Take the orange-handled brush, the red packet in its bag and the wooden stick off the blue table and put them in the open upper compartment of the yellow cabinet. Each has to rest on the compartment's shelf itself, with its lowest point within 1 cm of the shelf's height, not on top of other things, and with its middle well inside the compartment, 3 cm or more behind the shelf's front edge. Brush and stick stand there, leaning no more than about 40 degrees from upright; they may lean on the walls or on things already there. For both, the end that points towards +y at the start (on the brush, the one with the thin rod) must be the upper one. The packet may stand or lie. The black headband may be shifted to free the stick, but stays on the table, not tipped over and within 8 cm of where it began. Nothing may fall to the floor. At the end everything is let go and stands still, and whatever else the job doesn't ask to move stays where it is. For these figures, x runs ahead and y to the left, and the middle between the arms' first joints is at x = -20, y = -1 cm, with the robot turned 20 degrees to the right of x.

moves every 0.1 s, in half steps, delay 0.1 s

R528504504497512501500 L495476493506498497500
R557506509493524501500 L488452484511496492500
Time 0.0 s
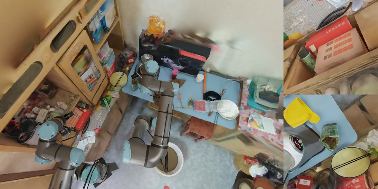C566 R493734399473587542417502444088 L370733311472586542420503441087

R607512514489544503500 L479410468520494488500
R648516519485560503500 L474376453529492484500
R683518518484574505500 L469348437538490482500
R706520517483582506500 L466330421542488482500
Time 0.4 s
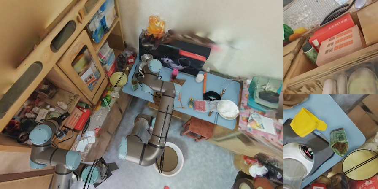C566 R504735401479588542410499457088 L368724308474584548421510439087

R720522509484588507500 L467322408546488484500
R727522501483590509500 L470318398547490485500
R730522492485592510500 L476318388546490487500
R732524484487592511500 L481320379548492488500
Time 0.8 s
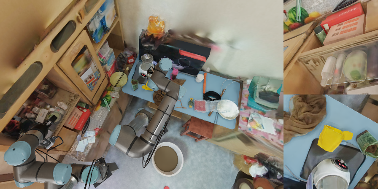C566 R529738402492591541400495492088 L364703298477576561425527439087

R731524474490590513500 L488324371546492492500
R730524467493590512500 L493328365545492493500
R729522457495588513479 L499338364544494495500
R725522450497586514479 L505350365540494498500
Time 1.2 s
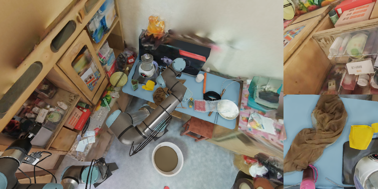C566 R557741400502593538405490530088 L362682283478564574429541443087

R724522440499586513460 L508376380535494499500
R723522435501584514460 L510398397530496501500
R720522427504584514466 L508430429521496500500
R720524419504584514474 L507456456513498501500
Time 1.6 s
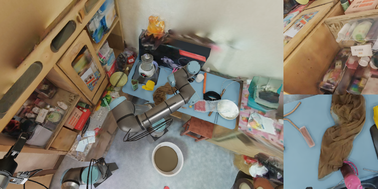C566 R584743394510593535422486561060 L363666268477552582431550449087

R717524413507582513486 L504476477507498499500
R713524407508582514493 L502488488
R710524400511582513500 L501492494
R707524396514582512500 L500496496
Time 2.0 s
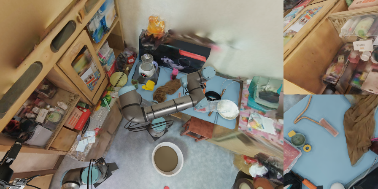C566 R607746385515593532445481581041 L363662264476549584431552450087

R704526390515580511500
R703526387516580512500
R695526387517576510500
R687526387518574508500
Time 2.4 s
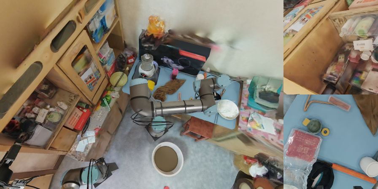C566 R635750371522592531480473594041 L364662264476548584431553450087

R659522401517562507500
R633518414515554506500
R592512439510536503500
R557508461506522501500
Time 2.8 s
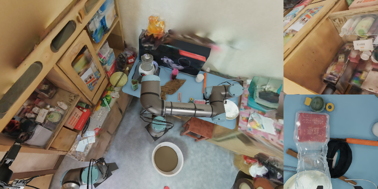C566 R655752359527591531507466594041 L364662264476548584431553450087

R531504478504512500500
R516502488502506501500
R509500496
R505500498
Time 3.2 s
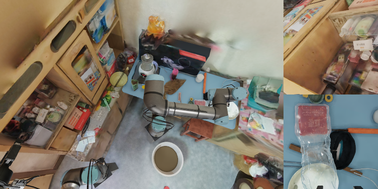C566 R660753356529591530514464592041 L363662264476548584431553450087

hold
hold
hold
hold
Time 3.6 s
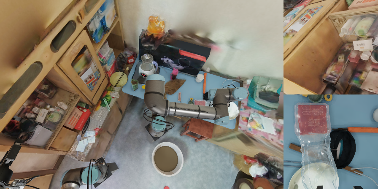C566 R660753356529591530515464592041 L363662264476548584431553450087

hold
R498528499506498501500
R502556497512496502500
R504608493525492505500
R508652491536490506500
R510688487543488508500
R510710487548488509500
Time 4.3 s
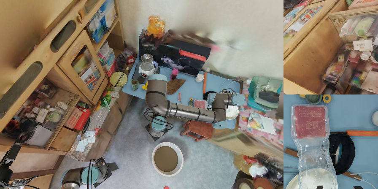C566 R661764355526588539513457589041 L364662264476548584431553450087

R509722484551486511500
R509728484551486511500
R508724486551486511500
R506718485550488510500
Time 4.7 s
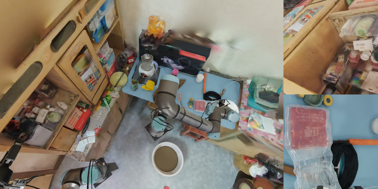C566 R663791353519580557511440579041 L364662264476548584431553450087

R505686487543490508500
R504656489537492507500
R502606492525494505500
R500566496517496503500
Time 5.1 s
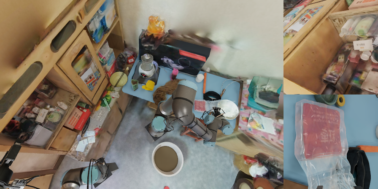C566 R663814351513568572510427567041 L364662264476548584431553450087

R501536498508498502500
R500518500
R500508500
hold
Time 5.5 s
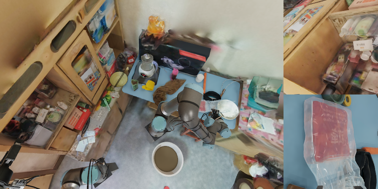C566 R663820351512565575510424564041 L364662264476548584431553450087

hold
hold
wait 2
R500522512
R501546523
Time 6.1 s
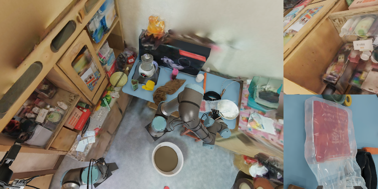C566 R664820351512565576510424564041 L364662264476548584431553450087

R500568541
R499582555
R502568565
R504552574
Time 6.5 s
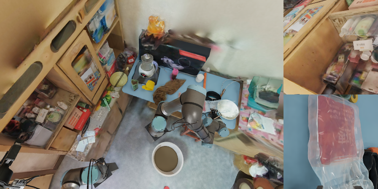C566 R664827355512565575510424564041 L364662264476548584431553450087

R505534576
R507520577
R505518560
R502518540
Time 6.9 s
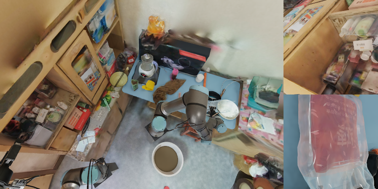C566 R665832363512565575510424564041 L364662264476548584431553450087

R501520523500500500489
R500520512500500500489
R499516506500500500475
R497510505502500501475
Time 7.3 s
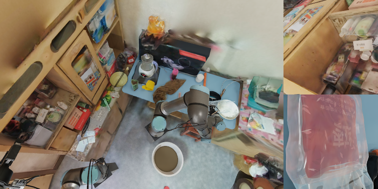C566 R666834367512565575510424564036 L364662264476548584431553450087

R498500503502500501470
R498490503502500501471
R496484503500500500482
R497476501500500500485
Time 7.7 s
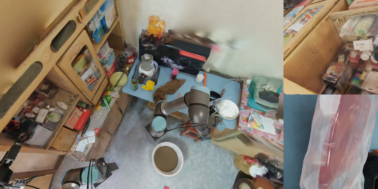C566 R666834367512564576510423563012 L364662264476548584431553450087

R497470501500500500492
R497466501
R497472501
R500480500
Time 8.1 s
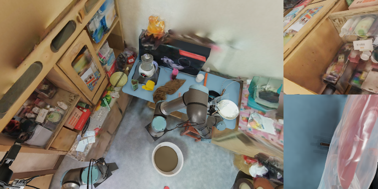C566 R665831367512564576510423563005 L364662264476548584431553450087

R500488500
R500494500
R500496500
hold
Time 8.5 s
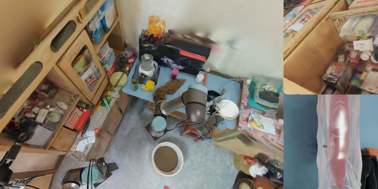C566 R665830367512564576510423563005 L364662264476548584431553450087

hold
hold
hold
hold
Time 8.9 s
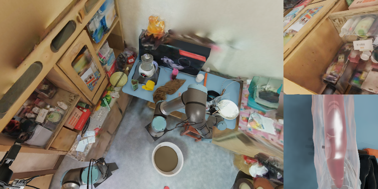C566 R665829367512564576510423563005 L364662264476548584431553450087

hold
hold
R492474491500490488496
R482448479499482477496
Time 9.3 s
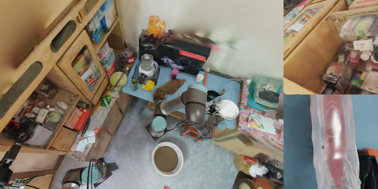C566 R665829367512564576510423563005 L364662264476548584431553450087

R467402461499466453496
R453364446499452437496
R441332434499440421496
R431312427499434412496
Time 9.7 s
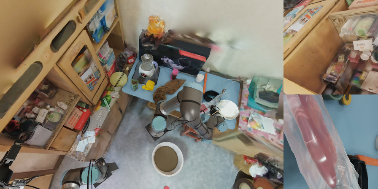C566 R662819363513562577489424564005 L364662264476548584431553450087

R397330463488436431496
R368354502476440452496
R337392548463452479496
R317422581453462499496
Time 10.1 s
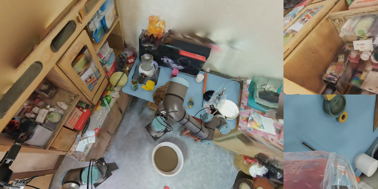C566 R651798358510562578452435559005 L364662264476548584431553450087

R305444601449472508496
R299456612447478512496
R297460613448484510496
R294462613450486507496
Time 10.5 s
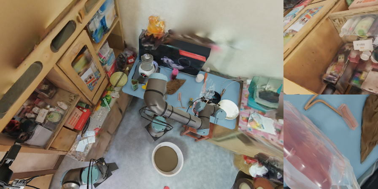C566 R629790370499577564444447563005 L364662264476548584431553450087

R291462610454488500496
R292460605457490494496
R290458600465490489496
R288456594469490485496
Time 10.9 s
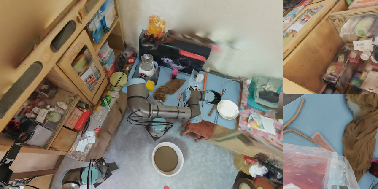C566 R607786382495587549441458569005 L364662264476548584431553450087

R287452589479488481496
R284450585485486478496
R281448579494484474496
R280446573501482473496
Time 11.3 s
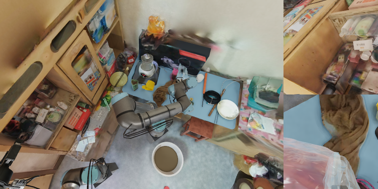C566 R579779395500593537435472570005 L364662264476548584431553450087

R277444565509480475496
R276440560517478478496
R272438551524476481496
R271438543529472482496
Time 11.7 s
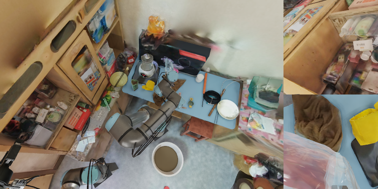C566 R552773404507592540426478564005 L364662264476548584431553450087

R268436532533470486496
R267436523535466490496
R267436511540464495496
R265434501540462498496
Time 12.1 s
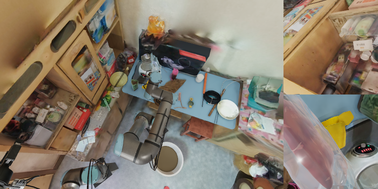C566 R524765408507585552417476551005 L364662264476548584431553450087

R265436489542460503496
R265436478541458505496
R266436463541456509496
R268438452541456509496
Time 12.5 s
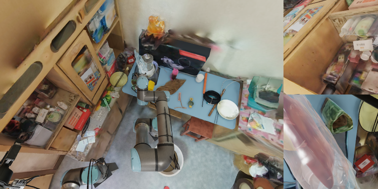C566 R500758409499576565411470534005 L364662264476548584431553450087

R271438438542454512496
R274440428541454514496
R279440412540454515496
R285440402540452515496
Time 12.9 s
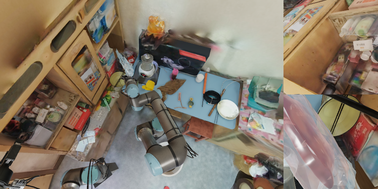C566 R469749402481562576408461508005 L364662264476548584431553450087

R290442388540452515496
R295442380540452515496
R300442369540454515496
R305442361539454517496
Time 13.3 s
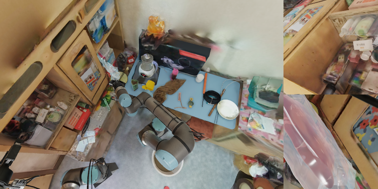C566 R446743392464549579411457486005 L364662264476548584431553450087

R313442351540456518496
R318444342540456518496
R325444335542456519496
R329446330543458517496
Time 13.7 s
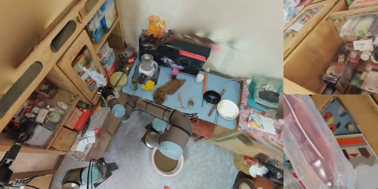C566 R420735373444530577420456459005 L364662264476548584431553450087

R342448328542460519496
R351452329542462519496
R376460350536468518496
R396468370530474517496
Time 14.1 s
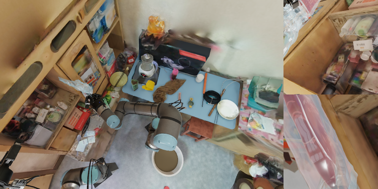C566 R400728353430512570432459439005 L364662264476548584431553450087

R431480411521482512496
R456488443512490507496
R476494468507494504496
R488498484
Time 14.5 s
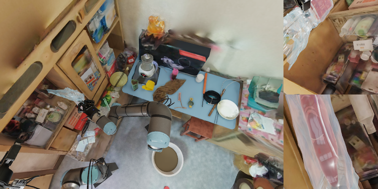C566 R391725341423501564440462429005 L364662264476548584431553450087

R493500492
R497502496
hold
hold
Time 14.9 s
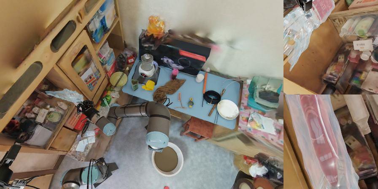C566 R390724339423500564441463428005 L364662264476548584431553450087

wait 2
R477502517499504502496
R455502532496506503496
R421502554495510504496
R397502573494514506496
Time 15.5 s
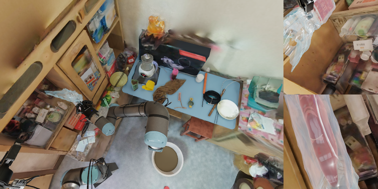C566 R387725341423500564440462429005 L364662264476548584431553450087

R382504583494514506496
R375506588494514506496
R378506587495510504496
R381508585496508503496
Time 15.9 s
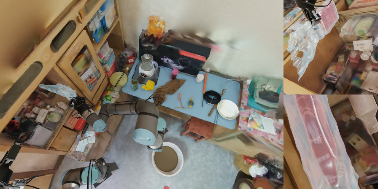C566 R374725350427500568438459433005 L364662264476548584431553450087

R389510580
R393514575
R419528558
R444542542
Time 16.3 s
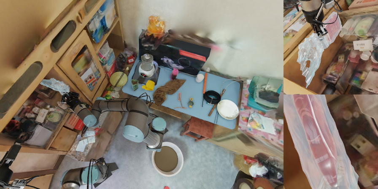C566 R360726359429500570436458435005 L364662264476548584431553450087

R466538527500500500515
R484528516500500500515
R492516509500500500515
R497508505500500500515
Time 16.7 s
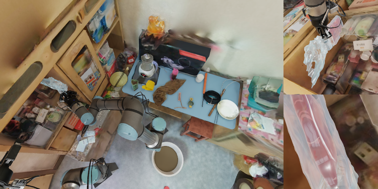C566 R355731363429500570436458435010 L364662264476548584431553450087

R498502503500500500505
hold
hold
R500500500
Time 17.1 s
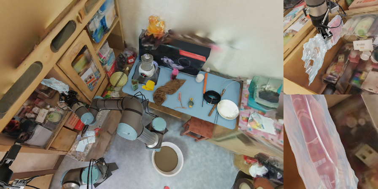C566 R355731363429500570436458435020 L364662264476548584431553450087

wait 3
R521500487
R543500472
R577496445502500497500
R606490422501498494500
R636486397502498488500
R657482380504498484500
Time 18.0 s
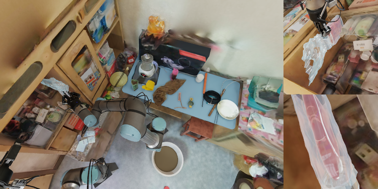C566 R362731358429501570436459435020 L364662264476548584431553450087

R675490426494508490500
R686500479486518497500
R688510546475530509500
R686518593468538516500
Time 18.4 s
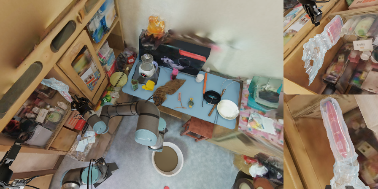C566 R382730348431505572432461438020 L364662264476548584431553450087

R685524625464546523500
R684528638462550527500
R685532643463552530500
R687534644464554530500
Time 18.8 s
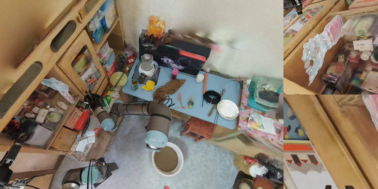C566 R404733362444511582427447457020 L364662264476548584431553450087

R691536642466558531500
R693536638468560532500
R696538633471562534500
R699540628473562535500
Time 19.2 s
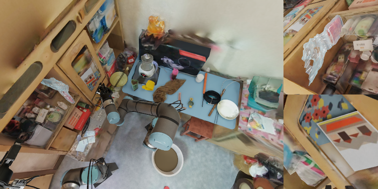C566 R426737379462518591427433483020 L364662264476548584431553450087

R702542623475564536500
R705544618475566536500
R708548612477568537500
R709550606477568537500
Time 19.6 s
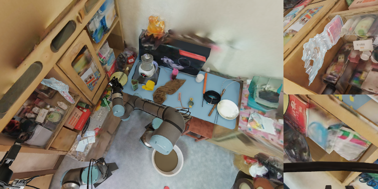C566 R447741393481523595435424506020 L364662264476548584431553450087

R713552599478570538500
R714554593479570537500
R716556585479572537500
R717558579481572538500
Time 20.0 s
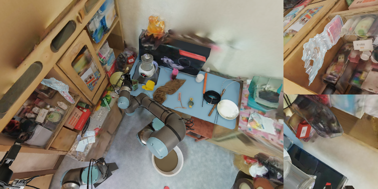C566 R476748408508533594456416533020 L364662264476548584431553450087

R720560571481574538500
R721562565482574536500
R723564557482574536515
R723566548482574536515
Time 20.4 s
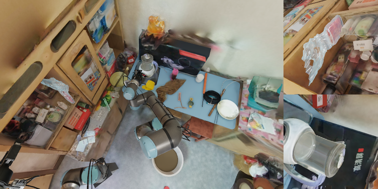C566 R502755417530543585482415549020 L364662264476548584431553450087

R724566539483574539527
R725566533483574539527
R726566522484572541514
R726568515484572541512
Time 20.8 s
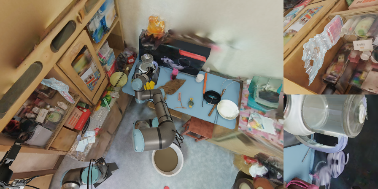C566 R529763423546555570511419557040 L364662264476548584431553450087

R727570504484570541500
R727570497484570541500
R725572487484570544500
R722572480486568545500
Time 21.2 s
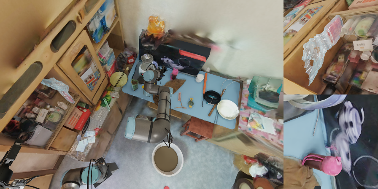C566 R556771425554568550541427555047 L364662264476548584431553450087

R723572472487566548500
R719570465489566549500
R719570458492564551500
R718570451494562552500
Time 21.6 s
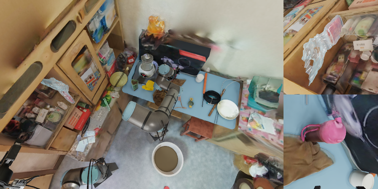C566 R583780422551581531568441543047 L364662264476548584431553450087

R715570444497560551500
R713570439498560552500
R712570433501558551500
R710568428505556553500
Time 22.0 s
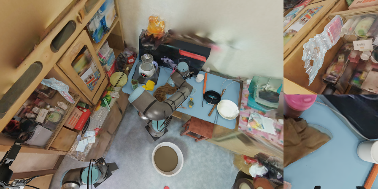C566 R609788416538591517588458524047 L364662264476548584431553450087

R709568423507554552500
R707568417510554552500
R699566415514552549500
R692564415516550546500
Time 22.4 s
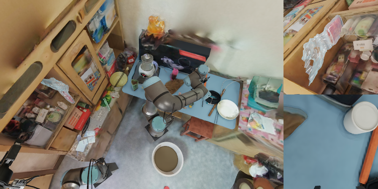C566 R634797407521597513598478502047 L364662264476548584431553450087

R664554425515544538500
R638544435515536531500
R594530454509526521500
R558518471507516513500
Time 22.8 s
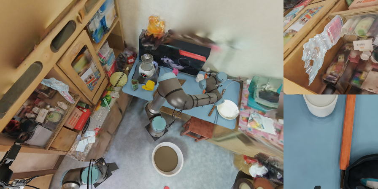C566 R655803398507598516598495483047 L364662264476548584431553450087

R532510484503508506500
R514504492
R506502497
hold
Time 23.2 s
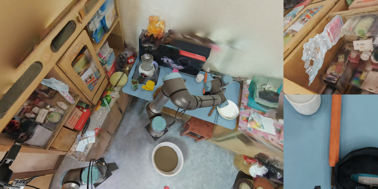C566 R660805396504598517598500478047 L364662264476548584431553450087

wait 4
R503514520
R506530538500502500500
R513552567
R519570589500504500500
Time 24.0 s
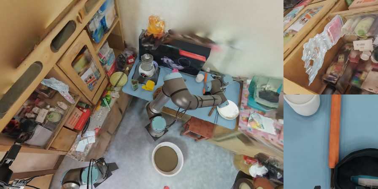C566 R661807397504598518598500478047 L364662264476548584431553450087

R523582605500506500500
R525590615500506500500
R521598606
R519606593
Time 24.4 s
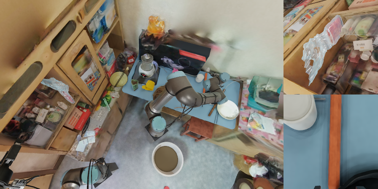C566 R663816409504598518597500476047 L364662264476548584431553450087

R512608564
R507608541
R503594523
R500582512
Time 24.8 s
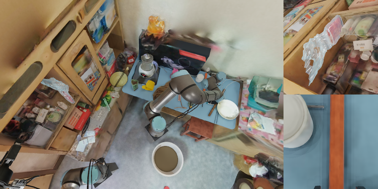C566 R665827417504598518597500475047 L364662264476548584431553450087

R499558506500502500460
R498536503500502500460
R499520502500502500460
R497510501
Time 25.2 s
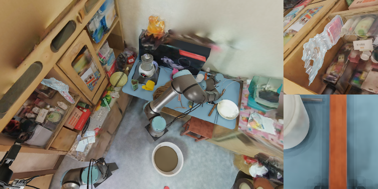C566 R666836419504598518597500474040 L364662264476548584431553450087

R497506501500500500467
R497504501500500500477
R498504499500500500477
R498504499499500502477
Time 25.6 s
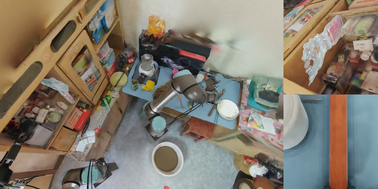C566 R666837419505598518597500474024 L364662264476548584431553450087

R498504499
R498504499
R498504499
R498504499
R498504499
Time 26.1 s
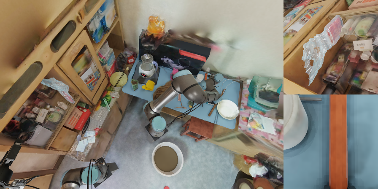C566 R666837419505598518597500474024 L364662264476548584431553450087

R498502499
R498504499
R498504499
R498504499
R485482498
R473460499
R466412488
R465366476
R461332455497500498490
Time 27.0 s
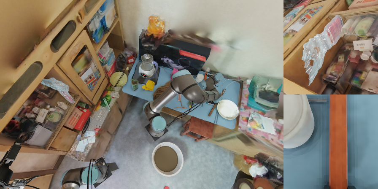C566 R663833418504598517597501474024 L364662264476548584431553450087

R457312437493502496490
R441332398478506490490
R423358363462508486490
R397382345450502479490
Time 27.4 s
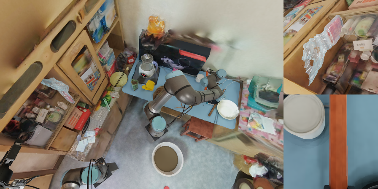C566 R658812411506599514596498473024 L364662264476548584431553450087

R378398337442494477490
R352404355441476474490
R333406372440460473490
R316408403443442475490
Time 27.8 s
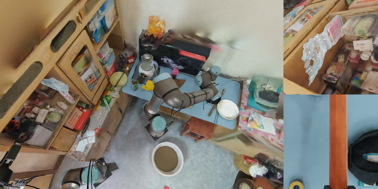C566 R644799393515599492596484477024 L364662264476548584431553450087

R304410429445428476490
R294414458448416478490
R290416478452406480490
R285422498456398480490
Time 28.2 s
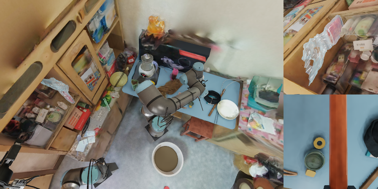C566 R621789384529592475596472510024 L364662264476548584431553450087

R284426512461394480490
R281432521467390481490
R282436529470388481490
R281438530477388480490
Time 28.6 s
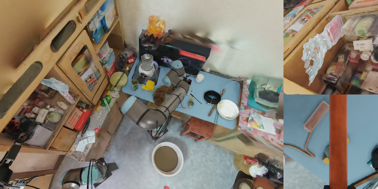C566 R595779385547585477579471554024 L364662264476548584431553450087

R278440531480386479490
R278440527486386480490
R276442523487386481490
R275442516492386482490
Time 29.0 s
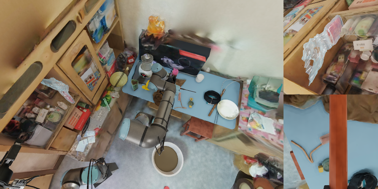C566 R568772390561579496543472586024 L364662264476548584431553450087

R274442510494386483490
R274442501497388485490
R272440493499388486490
R272438484502390485490
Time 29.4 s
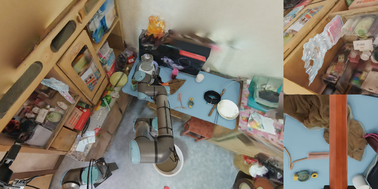C566 R541765392561575523496473596024 L364662264476548584431553450087

R273436475503390486490
R273434466505390487490
R276432457504392489490
R278432446504392489490
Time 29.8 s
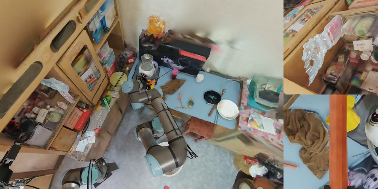C566 R514758390549572550452474584024 L364662264476548584431553450087

R280430438507394488490
R281430427507396488490
R283432421507396488490
R285432413508398486490
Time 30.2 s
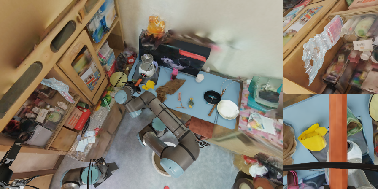C566 R487750383526569568419476554024 L364662264476548584431553450087

R288432408509398484490
R290432400512400484490
R293432395513402482490
R296434390515404481490
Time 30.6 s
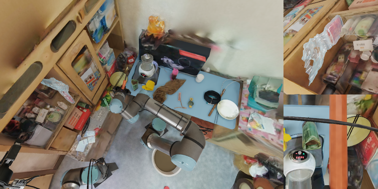C566 R461742373499566575403481515024 L364662264476548584431553450087

R298434386518404480490
R300436383520406481490
R300436378522406481490
R302438375524408481490
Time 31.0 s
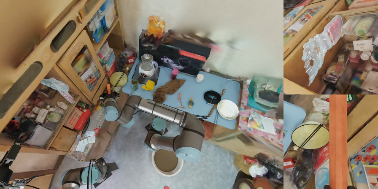C566 R437735360474562574404489475024 L364662264476548584431553450087

R304440371527410481490
R313442372529414484490
R320444371530418487490
R348452387526432490490
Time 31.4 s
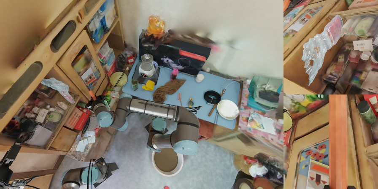C566 R413728345452558566420501440024 L364662264476548584431553450087

R373458403523442492490
R415470431516462495490
R448480457511476497490
R473488475505486498490
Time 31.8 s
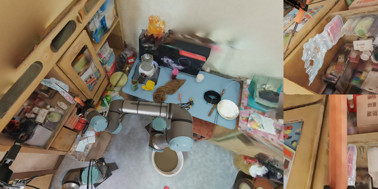C566 R397723333438554558437511423024 L364662264476548584431553450087

R486492488503494499490
R494494494
R497496496
hold
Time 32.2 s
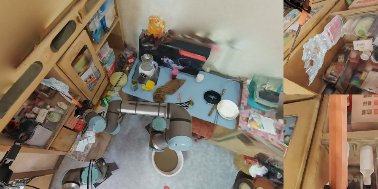C566 R394722331436553556440512421024 L364662264476548584431553450087

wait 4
R475498509
R447494513502504501490
R397490527503506499490
R359484538504510500490
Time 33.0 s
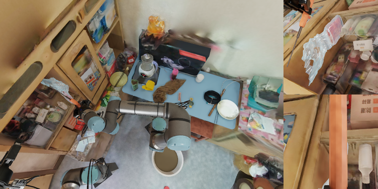C566 R392722332436553556440513421024 L364662264476548584431553450087

R332480550504512500490
R319478561506512501490
R322478576508514502490
R328476589508514502490
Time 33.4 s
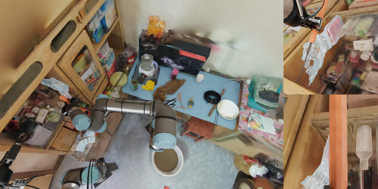C566 R373719337439552560437514424024 L364662264476548584431553450087

R343480595506514506490
R355486598502512508490
R366492595498512512490
R373498591494512515490
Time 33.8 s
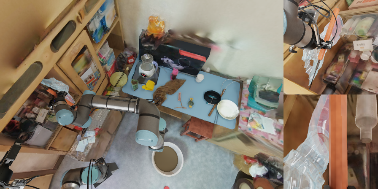C566 R354716348441549565432515428024 L364662264476548584431553450087

R379500588493512517490
R384502584492510518490
R392502577492512518490
R401502575494512519490
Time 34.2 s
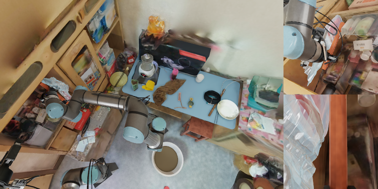C566 R339716358441547566428508431024 L364662264476548584431553450087

R416508563495510518490
R431514553496510516490
R453514538499506511514
R470512525499504506514
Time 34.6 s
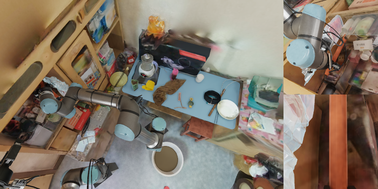C566 R329716365441544568425502434024 L364662264476548584431553450087

R485508514500502504514
R492504509499502502514
R497504505499502502509
R498502503
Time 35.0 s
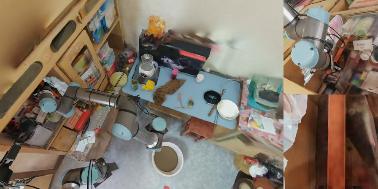C566 R326717368441543569424499435037 L364662264476548584431553450087

hold
hold
hold
hold
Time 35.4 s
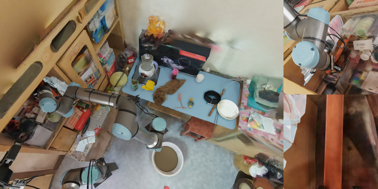C566 R326718368441543569423499436037 L364662264476548584431553450087

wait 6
R514490483
R529480466
R559468437
R583458414
R618458392
R647460378
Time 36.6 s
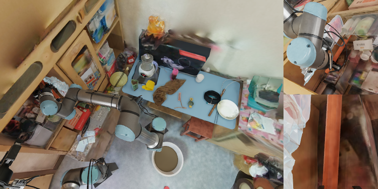C566 R331715362441543569424499436037 L364662264476548584431553450087

R673470377
R693478381
R706488391
R714494398
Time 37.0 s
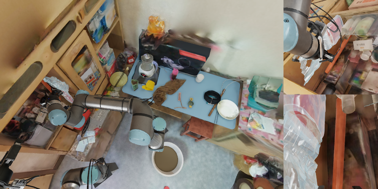C566 R351711347442543569424499436037 L364662264476548584431553450087

R715512449491514504500
R713528493482526508500
R707546548471542511500
R700560585464554514500
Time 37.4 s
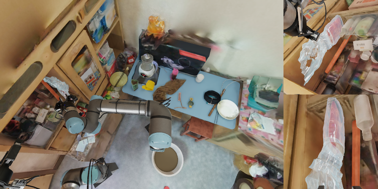C566 R376712340444545570421496439037 L364662264476548584431553450087

R696566608462562518500
R695572619461568520500
R696574622465572522500
R696574620467576523500
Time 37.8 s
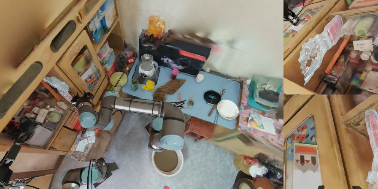C566 R400719352459552574409483462037 L364662264476548584431553450087

R698576616469578522500
R699576615472580521500
R702576609474582522500
R703578605477582521500
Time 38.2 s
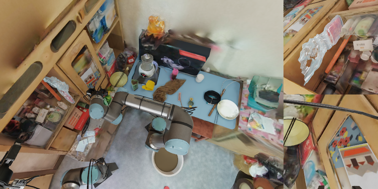C566 R423728366478560577404471495037 L364662264476548584431553450087

R706578600479584520500
R708578596479586520500
R709580590482588520500
R712580585483590518500
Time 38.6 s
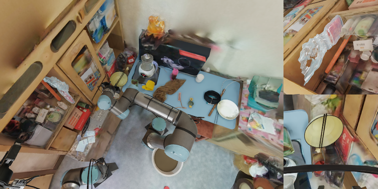C566 R448737379500566575412464531037 L364662264476548584431553450087

R714580577486592517500
R715580571486592517500
R717580563488594516500
R718582556488596516500
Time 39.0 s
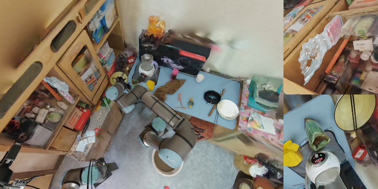C566 R474747389522572566433462563037 L364662264476548584431553450087

R722582547488596516500
R723582541488598516500
R724580530488600516500
R724580523488600516500
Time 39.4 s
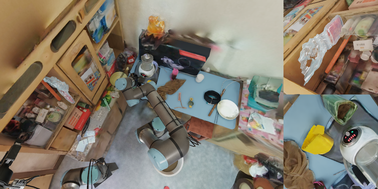C566 R500757396540577550466462586037 L364662264476548584431553450087

R725578512490602517496
R725578505490602517500
R724578493492602518495
R724578486492602518490
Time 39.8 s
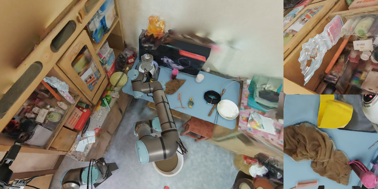C566 R527766399551582527507465593036 L364662264476548584431553450087

R725576475494600519500
R725576468495600520500
R723574458497600521500
R720574452499600522505
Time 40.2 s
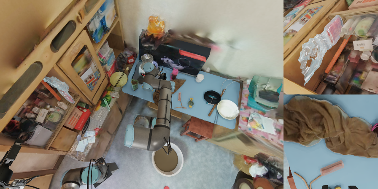C566 R554775397551586502547470583028 L364662264476548584431553450087

R718572444502598524505
R716568438505596524505
R714568430508594523505
R713568423509592521500
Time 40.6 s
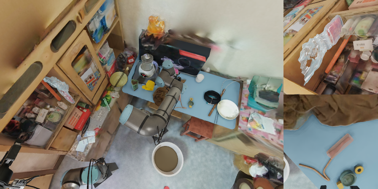C566 R577783391541590485576476560032 L364662264476548584431553450087

R710568416512590520500
R709568411513588519500
R705568404515586518500
R704570399518584517500
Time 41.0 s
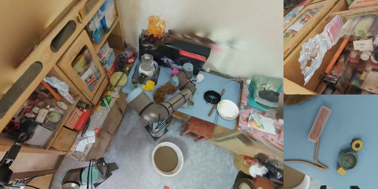C566 R606792381522594475596483522032 L364662264476548584431553450087

R701570393519582515500
R700572390523580513500
R695572385524580511500
R695572382525578509500
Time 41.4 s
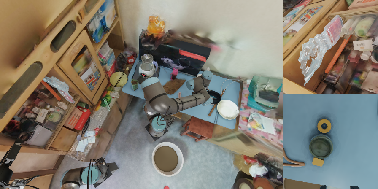C566 R627800371509597477599489491032 L364662264476548584431553450087

R688570383526576508500
R682568384527572506500
R655560399524562502500
R631550413522552501500
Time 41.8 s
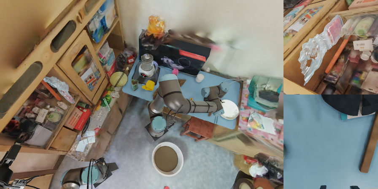C566 R653809355498599487590496456032 L364662264476548584431553450087

R589534440514536499500
R557522461509522500500
R531512478504512500500
R516506488
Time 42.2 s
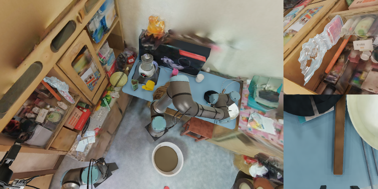C566 R665814347496600495581500441032 L364662264476548584431553450087

R509502496
R505500498
hold
hold
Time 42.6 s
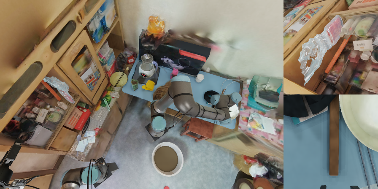C566 R666815346496600495580500440032 L364662264476548584431553450087

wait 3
R509522517
R520546534
R532578553
R540604564
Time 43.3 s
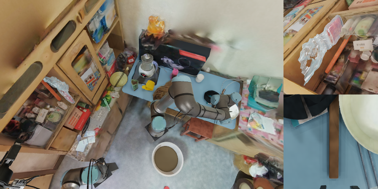C566 R667817348496600495580500439032 L364662264476548584431553450087

R534618554
R524626539
R514614524
R507600513
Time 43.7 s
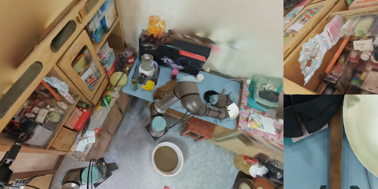C566 R672830354496600495580500439032 L364662264476548584431553450087

R501570507500500500468
R500544504500500500468
R499524502500500500468
R499512502
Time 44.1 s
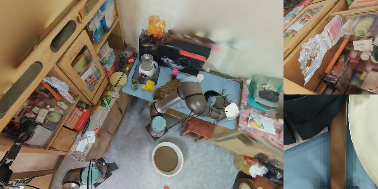C566 R672839355496600495580500439026 L364662264476548584431553450087

R499506502500500500481
R497506501500498500481
R497506501500498500481
R497506501
R496506500
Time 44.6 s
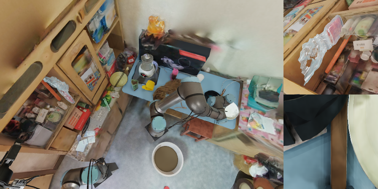C566 R673840355497600495580500439019 L364662264476548584431553450087

R496506500
R496506500
R495504502
R495504502
R495504502
R495504502
R495504502
R496504500
R485500487499500502490
R475494475498500503490
R456494448
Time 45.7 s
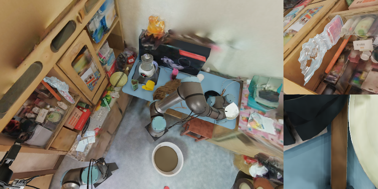C566 R672840355497600495580499440019 L364662264476548584431553450087

R441496425
R425498401
R412500384
R401502371
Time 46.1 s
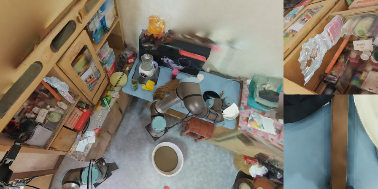C566 R666839347495600495580500440019 L364662264476548584431553450087

R396502363
R391502359
R387502354
R385502350
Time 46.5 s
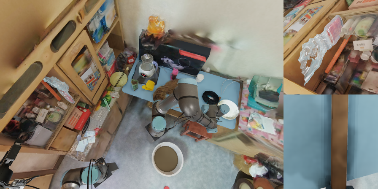C566 R654840331495600495580500440019 L364662264476548584431553450087

R380500345
R383470349
R385440353
R403392399495496497490
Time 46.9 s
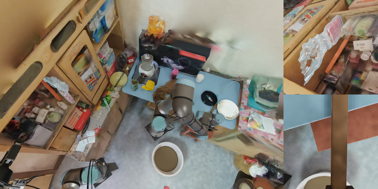C566 R640839312495600495580500440019 L364662264476548584431553450087

R419356445492490493490
R439352527484480484490
R456358595478470478490
R461368646474462469490
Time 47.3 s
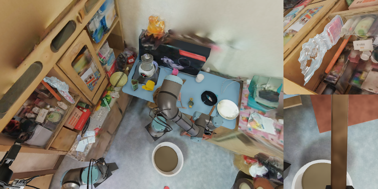C566 R630824304499600491582496443019 L364662264476548584431553450087

R463376676472458464490
R458378690473456458490
R451380693478456453490
R442378692483454449490
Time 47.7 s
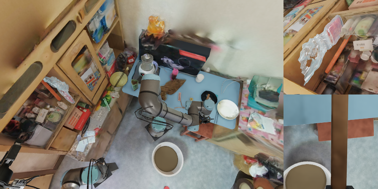C566 R626809324515597481589479459019 L364662264476548584431553450087

R434376690487452447490
R423372686492448445490
R414370681497446443490
R404368675502442444490
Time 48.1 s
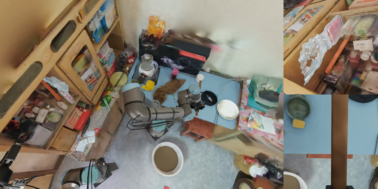C566 R620796344536591479588460476019 L364662264476548584431553450087

R393368669504440445490
R382366661507436447490
R372366653509434448490
R360366644511430451490
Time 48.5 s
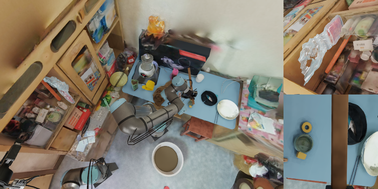C566 R607778368562578494578438500019 L364662264476548584431553450087

R350368636511428451490
R341368624512426454490
R332370614512424454490
R321372601511420456490
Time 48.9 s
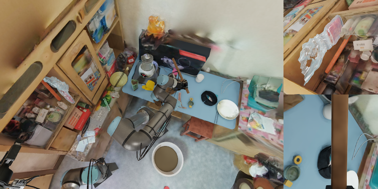C566 R590762385575564518561423518019 L364662264476548584431553450087

R314374590511418456490
R305376576508418457490
R300378566508416457490
R292382551507416456490
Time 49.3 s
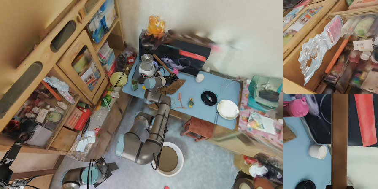C566 R568747397574549546538413532019 L364662264476548584431553450087

R289384540507414456490
R285388523506414453490
R282392513506414453490
R280396500505416450490
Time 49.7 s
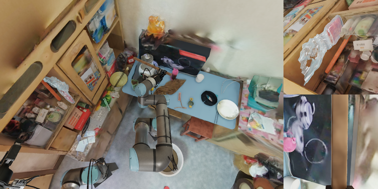C566 R543733403561535571508408538019 L364662264476548584431553450087

R278400490506416448490
R276406477507416447490
R277410468510416446490
R275414459510418446490
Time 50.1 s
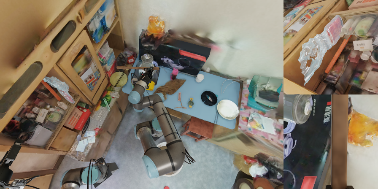C566 R516721403538522590475409533019 L364662264476548584431553450087

R276416450513420445490
R277420439513422445490
R277422432515424444490
R280426422517424445490
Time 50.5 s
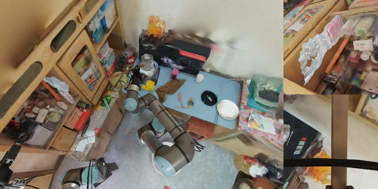C566 R489711398509513599446417516019 L364662264476548584431553450087

R281428416521426446490
R283432408523428447490
R286434400525430447490
R288438392528432449490
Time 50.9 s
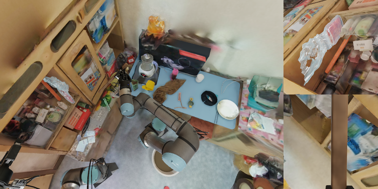C566 R466704390484507598429429494019 L364662264476548584431553450087

R290440388529434452490
R294444381531436453490
R296446378532438456490
R298448373533440457490
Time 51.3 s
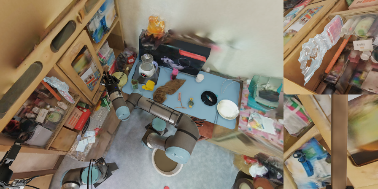C566 R437695376455503589422450462019 L364662264476548584431553450087

R299450368535440458490
R302454363539442460490
R304456360539442463490
R312460362540446465490
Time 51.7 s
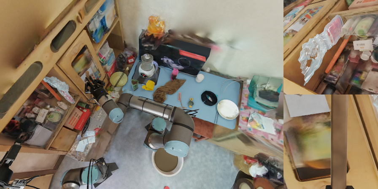C566 R412690360434501575428471437019 L364662264476548584431553450087

R318464363540448465490
R344470382536456472490
R369478399532464476490
R410484431522476485490
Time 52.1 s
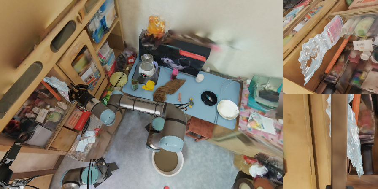C566 R391685345420501560441492420019 L364662264476548584431553450087

R445490455515486490490
R470494476507492495490
R486498488504496497490
R494498494
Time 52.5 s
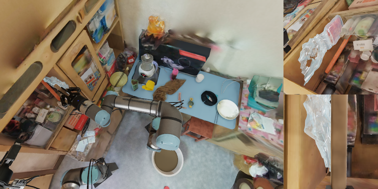C566 R382684338415501553447501415019 L364662264476548584431553450087

R497500496
hold
hold
hold
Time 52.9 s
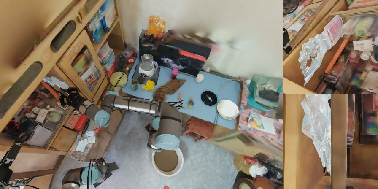C566 R381684338415501552448502415019 L364662264476548584431553450087

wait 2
R474500513
R447500525499504502490
R406498541500506504490
R377498555499508506490
R360500561499508506490
R352502563499508506490
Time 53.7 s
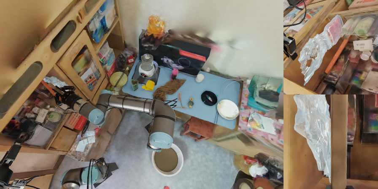C566 R374684341416500554446501416019 L364662264476548584431553450087

R355504563500508504490
R360506561499508502490
R367508553498508499490
R373512546497508496490
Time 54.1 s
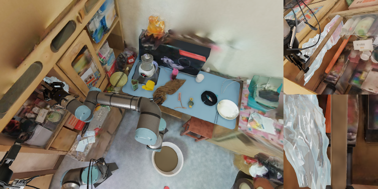C566 R356683348417498556444500417019 L364662264476548584431553450087

R382510523497508496490
R392510501497510496490
R397506490498512499490
R400506490498514499490
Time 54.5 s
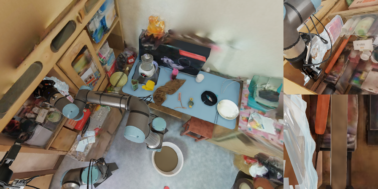C566 R340685352420500559441500420019 L364662264476548584431553450087

R406504504498514499490
R410504521498512499490
R424506537498510499490
R432506551498508499490
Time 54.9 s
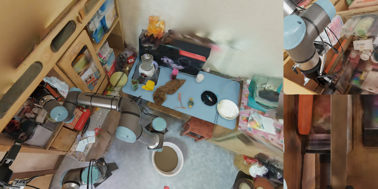C566 R328685352423500564436499423019 L364662264476548584431553450087

R445510554497506496490
R454514557496506495490
R468512544496504495514
R481510530497502496513
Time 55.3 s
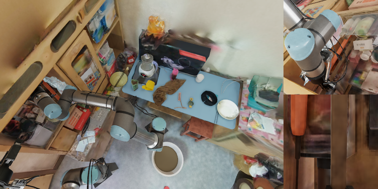C566 R321686358425502566434499425019 L364662264476548584431553450087

R489506519497502498513
R494504510498500499513
R497504505498500499508
R498502503
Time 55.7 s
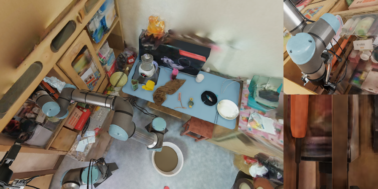C566 R320686361425503566434499425032 L364662264476548584431553450087

hold
hold
hold
hold
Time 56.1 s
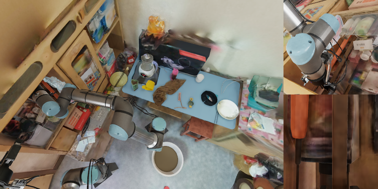C566 R319687361425504566434499425032 L364662264476548584431553450087

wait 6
R519500483
R537498468
R573498444
R605494428
R642496415
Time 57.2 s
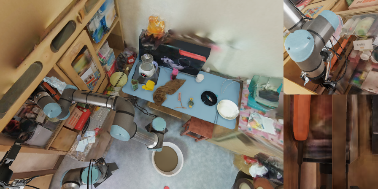C566 R323687358425504566434499425032 L364662264476548584431553450087

R671498408
R696498408
R710498412
R712500417
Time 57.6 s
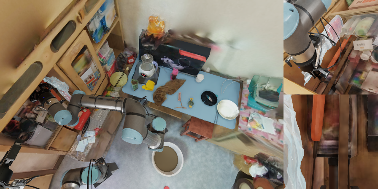C566 R342687347425504566434499425032 L364662264476548584431553450087

R709500423
R681500435
R652500446
R606500463
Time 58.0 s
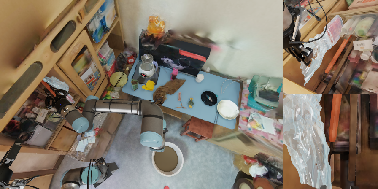C566 R366687338425504566434499425032 L364662264476548584431553450087

R566500477
R536500488
R519500495
R511498497
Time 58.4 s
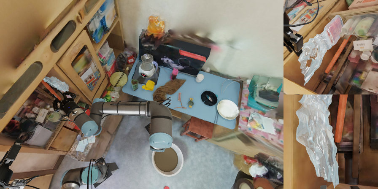C566 R376687335425504566434499425032 L364662264476548584431553450087

R505498498
R504498497
hold
hold
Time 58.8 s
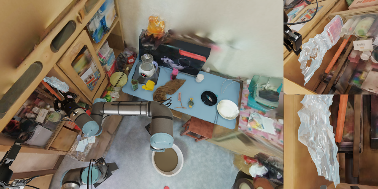C566 R377687334425504566434499425032 L364662264476548584431553450087

hold
hold
hold
hold
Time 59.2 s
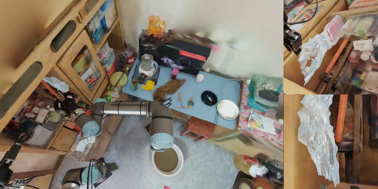C566 R377687334425504566434499425032 L364662264476548584431553450087

hold
hold
hold
hold
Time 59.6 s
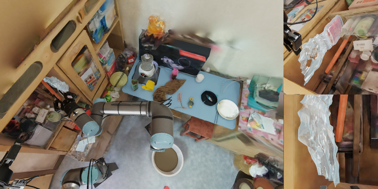C566 R377687334425504566434499425032 L364662264476548584431553450087

hold
hold
hold
hold
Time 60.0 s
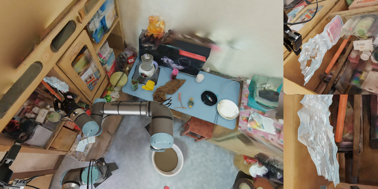C566 R377687334425504566434499425032 L364662264476548584431553450087

done
